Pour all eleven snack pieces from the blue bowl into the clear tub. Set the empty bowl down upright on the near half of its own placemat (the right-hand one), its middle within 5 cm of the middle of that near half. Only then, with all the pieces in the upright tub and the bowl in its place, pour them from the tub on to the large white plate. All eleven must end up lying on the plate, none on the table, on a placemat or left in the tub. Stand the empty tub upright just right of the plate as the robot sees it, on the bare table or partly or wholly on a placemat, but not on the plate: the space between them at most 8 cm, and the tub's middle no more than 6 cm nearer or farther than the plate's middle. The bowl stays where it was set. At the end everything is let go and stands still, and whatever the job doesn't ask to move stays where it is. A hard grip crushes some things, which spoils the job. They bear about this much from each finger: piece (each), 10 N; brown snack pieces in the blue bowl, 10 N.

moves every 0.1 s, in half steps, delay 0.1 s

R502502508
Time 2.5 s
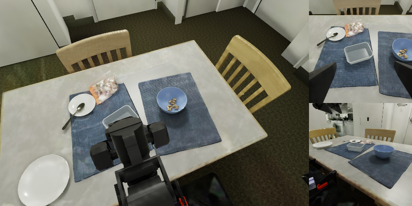C557 R480615297471563572593500538086

R506506530498504501500
R512510557497510503500
R523520585495514504500
R537532608494516506500
R554546626492518507500
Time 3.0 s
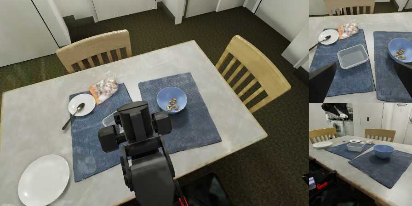C557 R484619311475565572595502531086

R573558634492522509500
R591572637492522509500
R609586633492524509500
R622594622495524510500
R629602605495522510500
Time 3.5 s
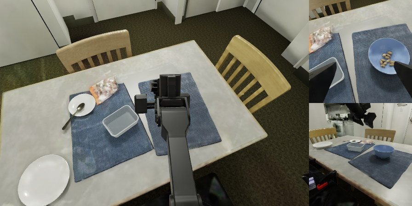C557 R506637343484569571599511511086

R628602584495520510500
R618598565497518509500
R602584547499516509500
R575566530498512507500
R547538516499506503500
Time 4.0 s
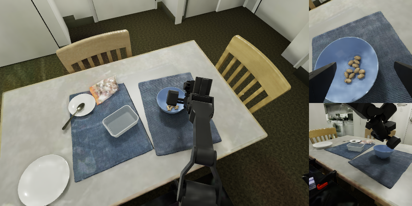C557 R536662359491571570598519494086

R517514507
R501502504
hold
hold
hold
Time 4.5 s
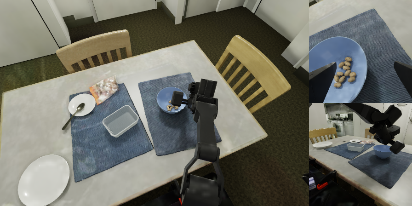C557 R539666361491571570598520492086

hold
R497508505501500502472
R497516509501502502472
R499522511500502500486
R499518511500500500508
R499516509
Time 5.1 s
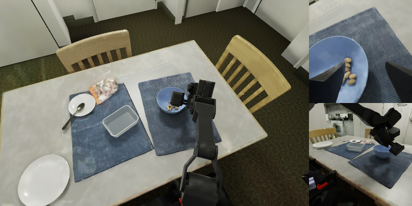C557 R539669362491571570598521492059

R498514507
R497512505
R498508507500500500472
R500510506500502500472
R499510504500502500485
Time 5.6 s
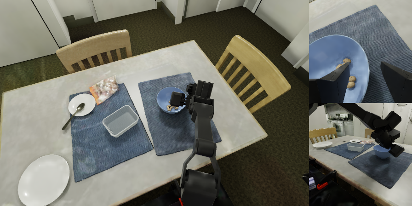C557 R539671364491570570598521492034

R499510503500500500507
R499512503
R499512503
R497510505
R499508504
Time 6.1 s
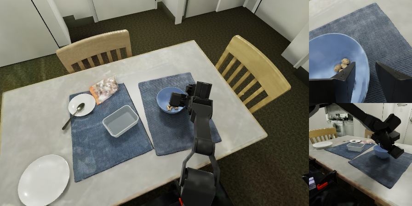C557 R538674365491570570597521492029

R499508504
R497508503
R499508504
R499508504
R501508504
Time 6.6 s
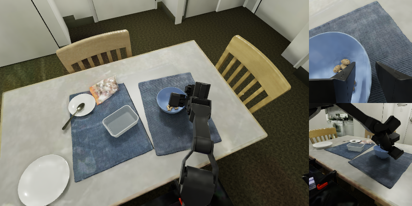C557 R538676366491570570598521492029

R501508502
R498504501500500500471
R498500501500500500471
R500502500500500500485
hold
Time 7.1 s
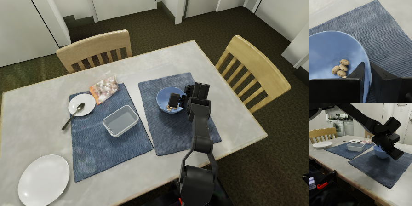C557 R538677366491570570598521492004

hold
hold
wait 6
R497480497
R492458496
R465438488
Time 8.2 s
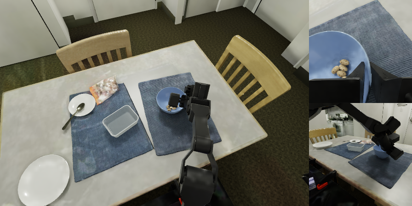C557 R537675366491571570598521492004

R437426483
R419430478501494491496
R415436477501490485496
R417440477502488480496
R419438476502488480496
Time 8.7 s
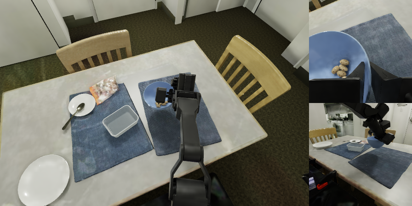C557 R520658362493571570599514497004

R449462487502492487496
R486486496
R504500499
hold
hold
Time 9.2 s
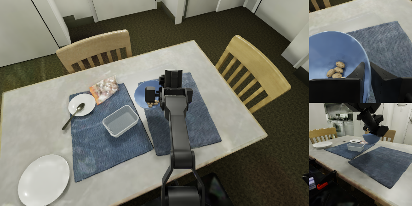C557 R513652360495571571600506502004

hold
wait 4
R494500500501498497496
R477498499502490487496
R454498496503480472496
R434492492505472458496
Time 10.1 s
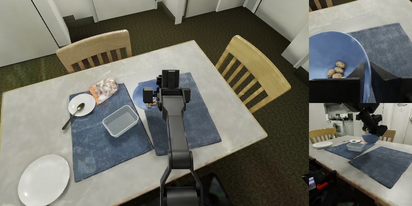C557 R509652360495570571600500506004

R420490486505466450496
R412486480505464444496
R408484477506462441496
R413484472506464441496
R421484471507466445496
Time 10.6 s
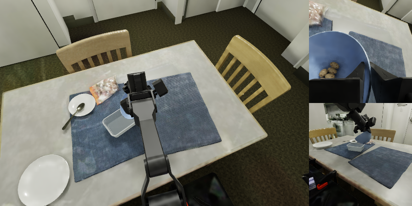C557 R488648356503567574583457536004

R432484472508472453496
R448488477505478465496
R470490485501488479496
R490496495501496491496
hold
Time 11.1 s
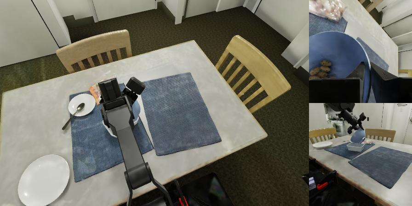C557 R475645350507562578557433548004

hold
hold
hold
R490498503503492491496
R478494505509484482496
R473494507513478477496
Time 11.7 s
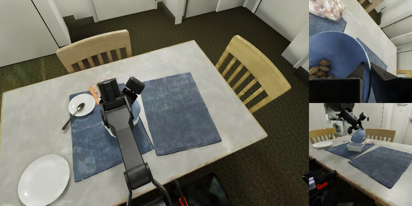C557 R474645351507560579553430548004

R470494506513476477496
R480494504511484484496
R479496500513484483496
R474496498515480480496
R479498499511484484496
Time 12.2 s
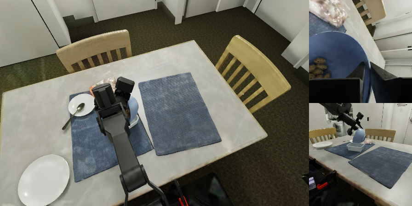C557 R467644352502551586532418547004

R477496495514484485496
R477496493519484481496
R480498492516486484497
R482496491516488484497
R479496488520486483496
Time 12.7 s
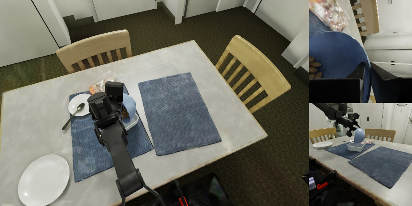C557 R462643350496539592513409540004

R482496489516488484496
R482496485518488486496
R483494480522488484496
R486498483518490486496
R486496483521492487496
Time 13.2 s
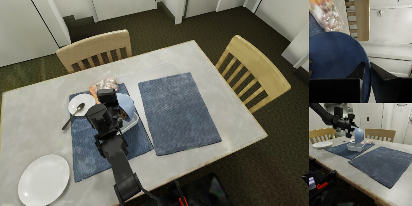C557 R457642347490525596496403525004

R485498480524490484496
R487500481520492485496
R487504481520494485496
R489504478525494486497
R489506480523494486496
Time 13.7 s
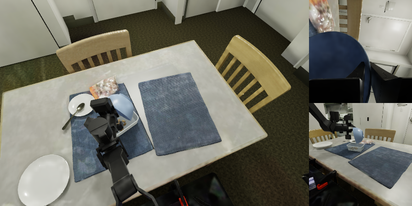C557 R454642342485508598483402506004

R490506482523496486496
R489508478525498486496
R491508480523498486496
R491512480521498487497
R491514480525498486496
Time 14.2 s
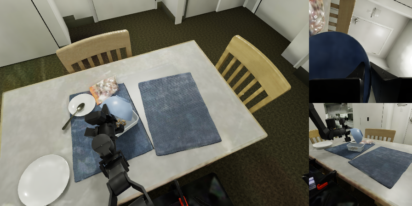C557 R451644337481491598471405485004

R494510487516498491497
R498502494505500496497
hold
hold
R504498501497500511497
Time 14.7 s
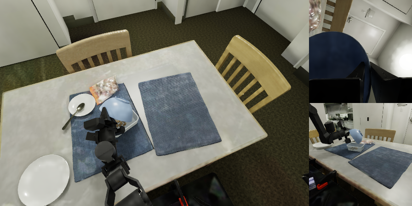C557 R450645335479484596466409477004

R509494501495498525497
R510494499492496534496
R512494498491496537497
R513492500490496535496
R515492501488494535497
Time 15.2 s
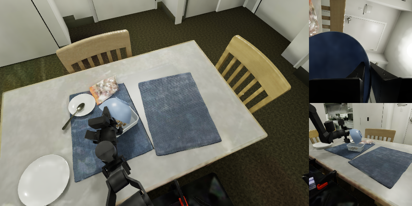C557 R452644335482484597489402482004

R516492499486494536497
R514492498485496537497
R515492499484498535497
R516488499483498533497
R521488500481498533496
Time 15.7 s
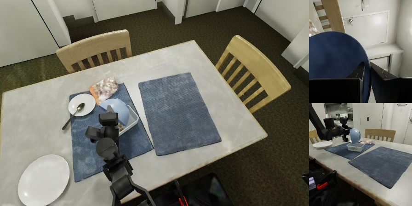C557 R456641335483491598520402494004

R518490498481498533497
R519492500479500532497
R518490498479502532497
R521486500479504532497
R521486500479504532497
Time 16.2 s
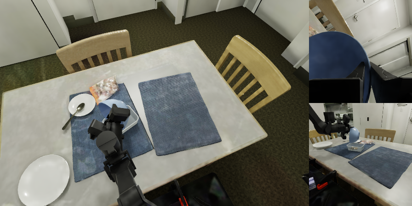C557 R461639335486503599547412510004

R521486500479506532497
R523486499478508530497
R523486499478510530497
R525486498478510530497
R521488500480510528497
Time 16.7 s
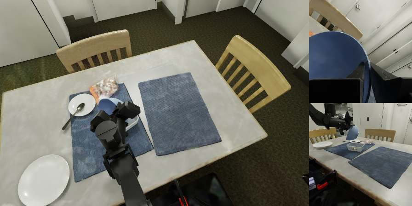C557 R467635334490519598570431520004

R521488500482510523497
R510492499489506512497
R504498499
hold
hold
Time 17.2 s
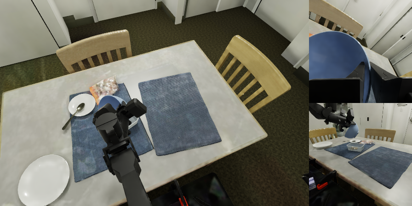C557 R470633334494527596579443521004

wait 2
R510506505499502503497
R539520517493508511497
R581542530485518520497
R621562536476528531497
R653576532473538540497
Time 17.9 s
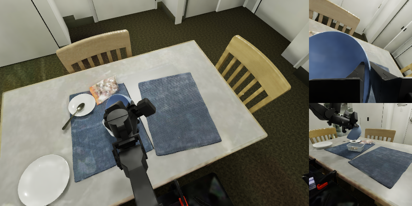C557 R481639338499533594586452518004

R676584523471544547497
R687588504471550554497
R687590485474554555497
R677584470478556556497
R659576459482554554497
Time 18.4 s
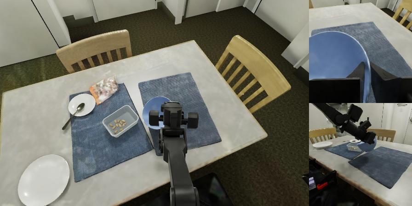C557 R526660339517557580598494483004

R631562455486546547497
R594548461491536537497
R555528474495522523497
R520512489497510509497
R503502497
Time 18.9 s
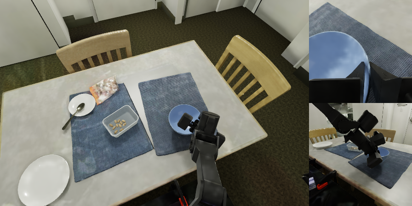C557 R551672329522570568585520452004

hold
hold
hold
R500506500
R500508500
R502512499
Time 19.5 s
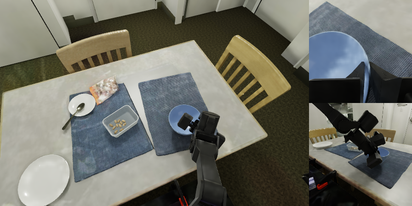C557 R551672329522571567585521451004

R500512500
R500510500
R500510500
R500512500
R500510500
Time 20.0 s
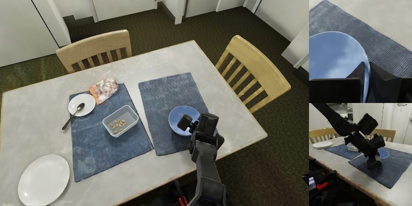C557 R551675329522571567585521451004

R500510500
R502510499
R500512500
R502512499
R502508499
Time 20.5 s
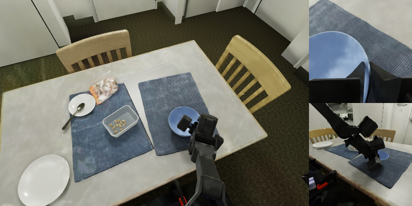C557 R551677330522570568585521451004

R499506498
R499506498
R499506498
R499504498
hold
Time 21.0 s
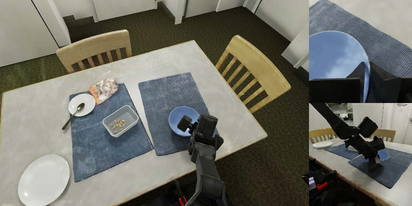C557 R551677330522570568585521451004

hold
R500500500502498499523
R500500500502498499523
R500502500500500500519
R501496502
R501496502
hold
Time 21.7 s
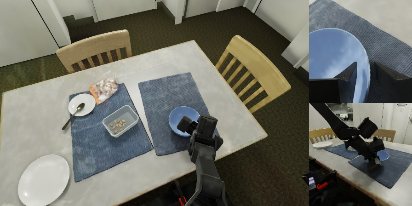C557 R551678329521571568585520452025

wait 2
R499480492500500500507
R500464481500500500507
R486434477500494500518
R472418480498490501514
R444420497497484499521
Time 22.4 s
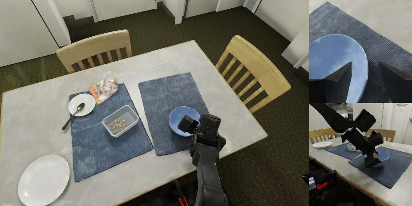C557 R549668326520571568586521453044

R427432513497480499511
R451464512497486499507
R484488503
R504502499
hold
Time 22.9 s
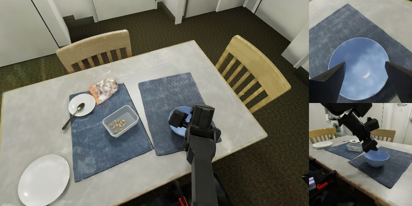C557 R539657328513571569590520462059

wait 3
R494502506499496498500
R471504522495484497500
R442508542491468497500
R412514558488452495500
R390520568487440494500
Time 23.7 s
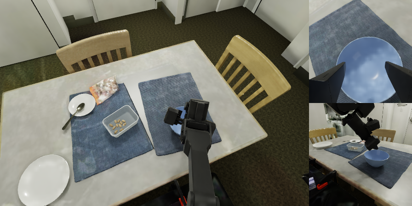C557 R532659333505574567595516475059

R370524566487432494500
R357530559489428493500
R349534547490428495500
R353538533492430496500
R361534520496436499500
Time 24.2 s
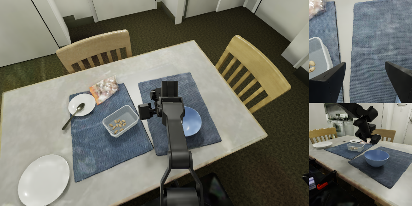C557 R498667348471581551594513533059

R383530509496448501500
R410524502498460501500
R447516498498476501500
R480506498500490500500
hold
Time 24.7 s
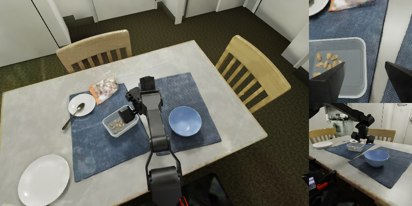C557 R475673349455582535576514563059

hold
hold
hold
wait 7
R495508504500500500486
R496514506500500500486
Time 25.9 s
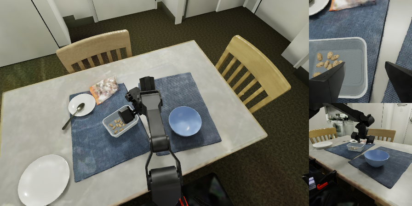C557 R475673349455582535576514564055

R494516506500500500495
R494516506498502501507
R494514506
R495514504
R495510504
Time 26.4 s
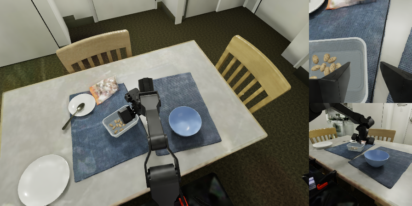C557 R473677351455582535576515563044

R496510501500500500486
R496508501500500500486
R497510503
R497510503500500500507
R495508504
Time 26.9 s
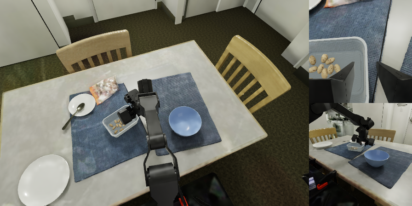C557 R473680351455582535576515563031

R496508501
R497508503
R497510503
R496510501
R496508501
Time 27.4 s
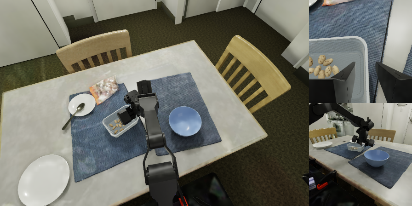C557 R472682352455582535576515563029

R497510503
R497510503
R498506501500500500471
R498500501500500500471
R500500500500500500485
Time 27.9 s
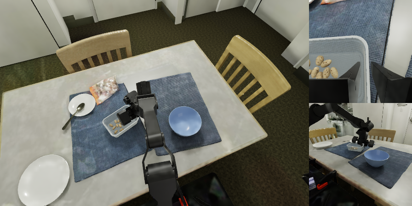C557 R471683352455582535576515563008

hold
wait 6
R497480497
R494462496
R472442484
R453434473503498501500
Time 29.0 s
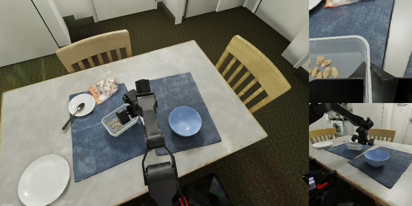C557 R470679351455582535576515563001

R440438463508488499500
R436444460515480495500
R436446460517478494500
R433444461520478496500
R461464477512486498500
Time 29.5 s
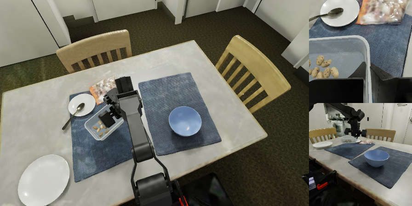C557 R454664342452580537568506573001

R487488492
hold
hold
hold
hold
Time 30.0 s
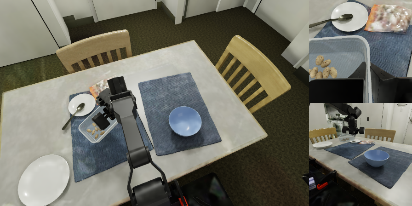C557 R451661341451579538564503577001

hold
R489498497503496497500
R455494490511482494500
R406488476524466490500
R364480458536450486500
R335474438545440483500
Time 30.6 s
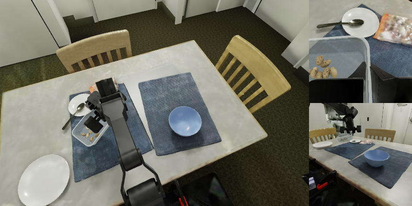C557 R439659337449577538551492586001

R322470419549434484500
R316466400553432487500
R324466385553434489500
R343466381552440491500
R371470388544448494500
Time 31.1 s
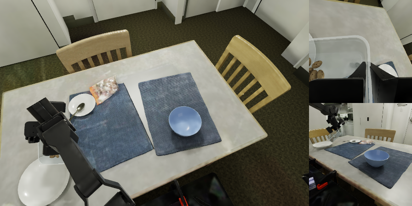C557 R394652314435568535495450586001

R406476411535462497500
R444484445520478498500
R479496480508492499500
hold
hold
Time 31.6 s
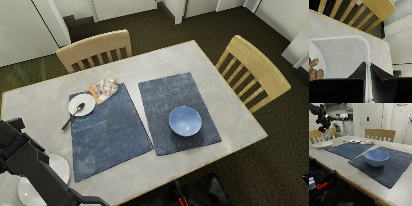C557 R377648298429562532474434570001

hold
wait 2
R502496493511498503500
R503496484525498505500
R503500476535498505500
R504500473538496507500
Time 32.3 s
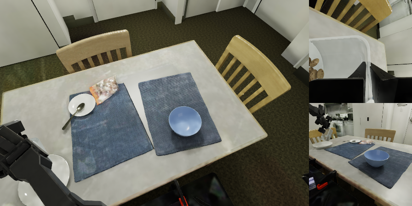C557 R377648297427557537474426563001

R506504473537498505500
R506506473535498505500
R505504482525500505500
R504500480525498505500
R507496477529500505500
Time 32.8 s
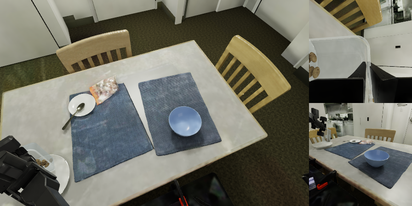C557 R378648291424542549476411539001

R505498477526500502500
R505496477524500503500
R507494477527500504500
R505494477527500504500
R505496475527500504500
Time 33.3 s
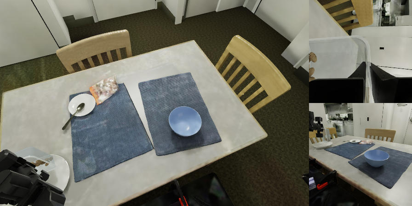C557 R380647285422527556479404516001

R506496475529502505500
R506500475527502504500
R506500475526502502500
R509502476528502503500
R507504477525502505500
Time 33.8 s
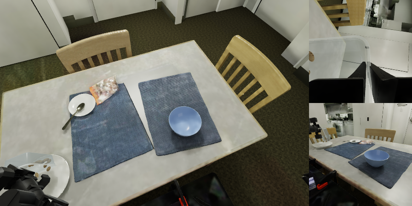C557 R381646279421512561482402496001

R505506475527502504500
R506506475528502503500
R507506477526502502500
R505508477524504503500
R505510475527504506500
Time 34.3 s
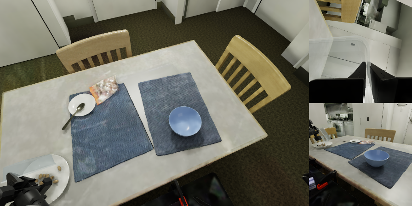C557 R382646273422493562485406471001

R505510482518502503500
R502504493506500500500
hold
hold
hold
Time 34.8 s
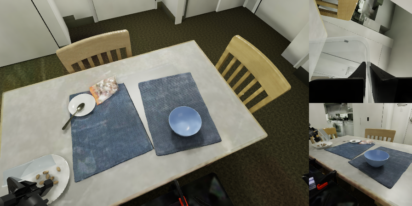C557 R383648270423486562486409461001

R503498501489500506500
R506496504478500509500
R508494506469498514500
R510496505464496514500
R510494505463496514500
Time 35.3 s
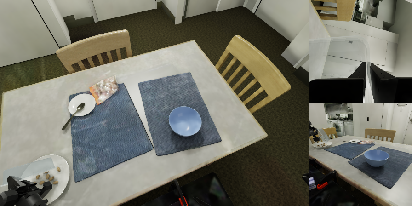C557 R384647271424490564493403476001

R511494507462498512500
R511494507463500510500
R513494508463502508500
R513494508461502509500
R513494508461504509500
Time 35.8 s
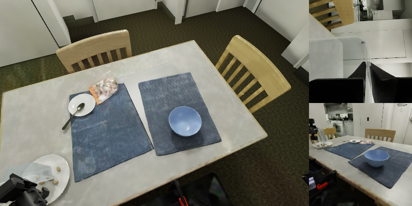C557 R387645273424504565503400509001

R513494508463506508500
R513492508462506506500
R513490508462508506500
R516492510462510506500
R516490510464512505500
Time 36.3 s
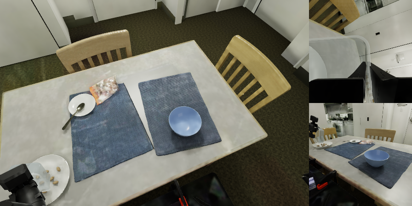C557 R390643275428521566511409540001

R515490508464512505500
R515492508464514505500
R516492510464516505500
R516490510464518505500
R516490510466518505500
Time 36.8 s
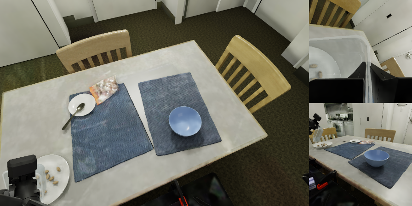C557 R394641277436538566522426564001

R516490510466518505500
R516490510466520505500
R516490510468522506500
R516490510468524506500
R515494508472522505500
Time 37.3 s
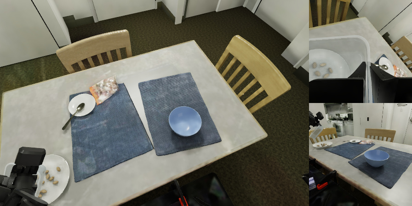C557 R398638279445554564538448577001

R515492508475522506500
R508498504487512504500
R501500502496504501500
R497502499
hold
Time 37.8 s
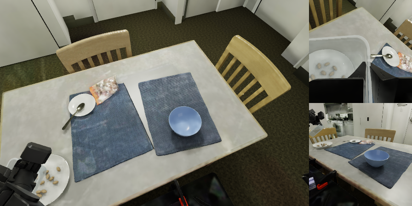C557 R401636280451561563549460577001

hold
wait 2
R508512512496502499500
R531538543486510502500
R566574579474520504500
R599604602462526506500
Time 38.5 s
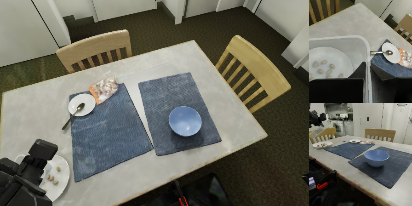C557 R405641286454564561553465577001

R628618608455532510500
R645620596451536516500
R649610576452538520500
R639592551459536522500
R609568530468528519500
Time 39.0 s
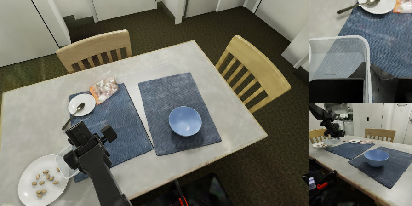C557 R439669308461580546578501563001

R568542514479518513500
R525514505491508505500
hold
hold
hold
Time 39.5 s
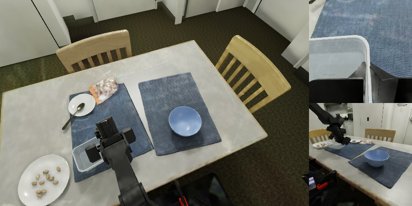C557 R451676310460582540584514553001

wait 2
R499508498
R500514500
R498514501
R498512501
R500510500
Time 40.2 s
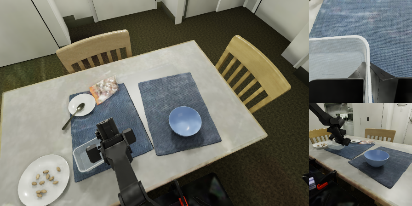C557 R451678311460582540584515552001

R500510500
R499510498
R500510500
R500510500
R500510500
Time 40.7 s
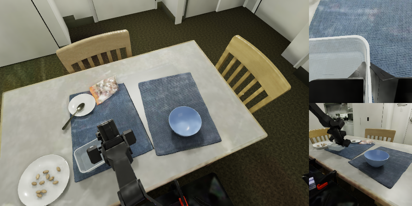C557 R451680310460582540584515552001

R500510500
R500508500
R500510500
R500508500
R500510500
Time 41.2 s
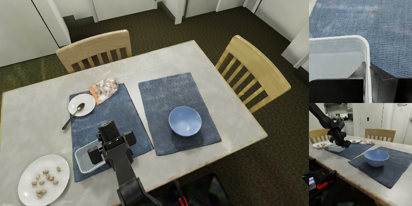C557 R451683310460582540584515552001

R500506500
hold
hold
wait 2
R500502500500498500526
R500500500501498502526
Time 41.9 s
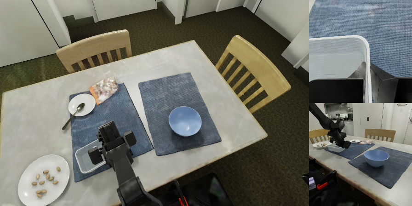C557 R451684310460582541584515552001

R500500500500500500520
hold
R499496503
hold
hold
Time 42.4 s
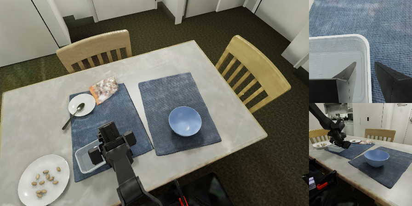C557 R451684310460582540584515553027

hold
R507482496500500500506
R514464491500500500506
R520442485500500500518
R525428479500500500514
R527420479500500500520
R527420479500500500511
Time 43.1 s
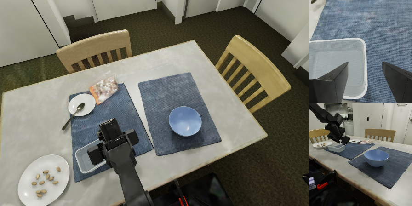C557 R455671307460582541584515552051

R517452488500500500507
R504484494
hold
hold
hold
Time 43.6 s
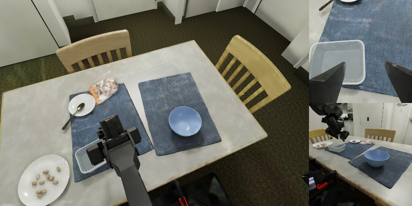C557 R457663305460582541584515552059

hold
hold
hold
hold
hold
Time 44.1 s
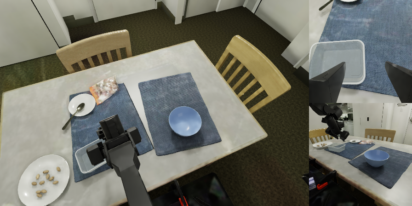C557 R457663305460582541584515552059

hold
hold
hold
hold
hold
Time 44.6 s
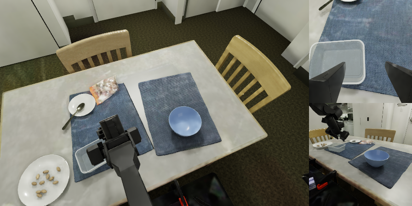C557 R457663305460582541584515552059

hold
hold
hold
hold
hold
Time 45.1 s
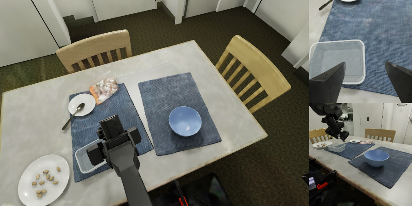C557 R457663305460582541584515552059

done
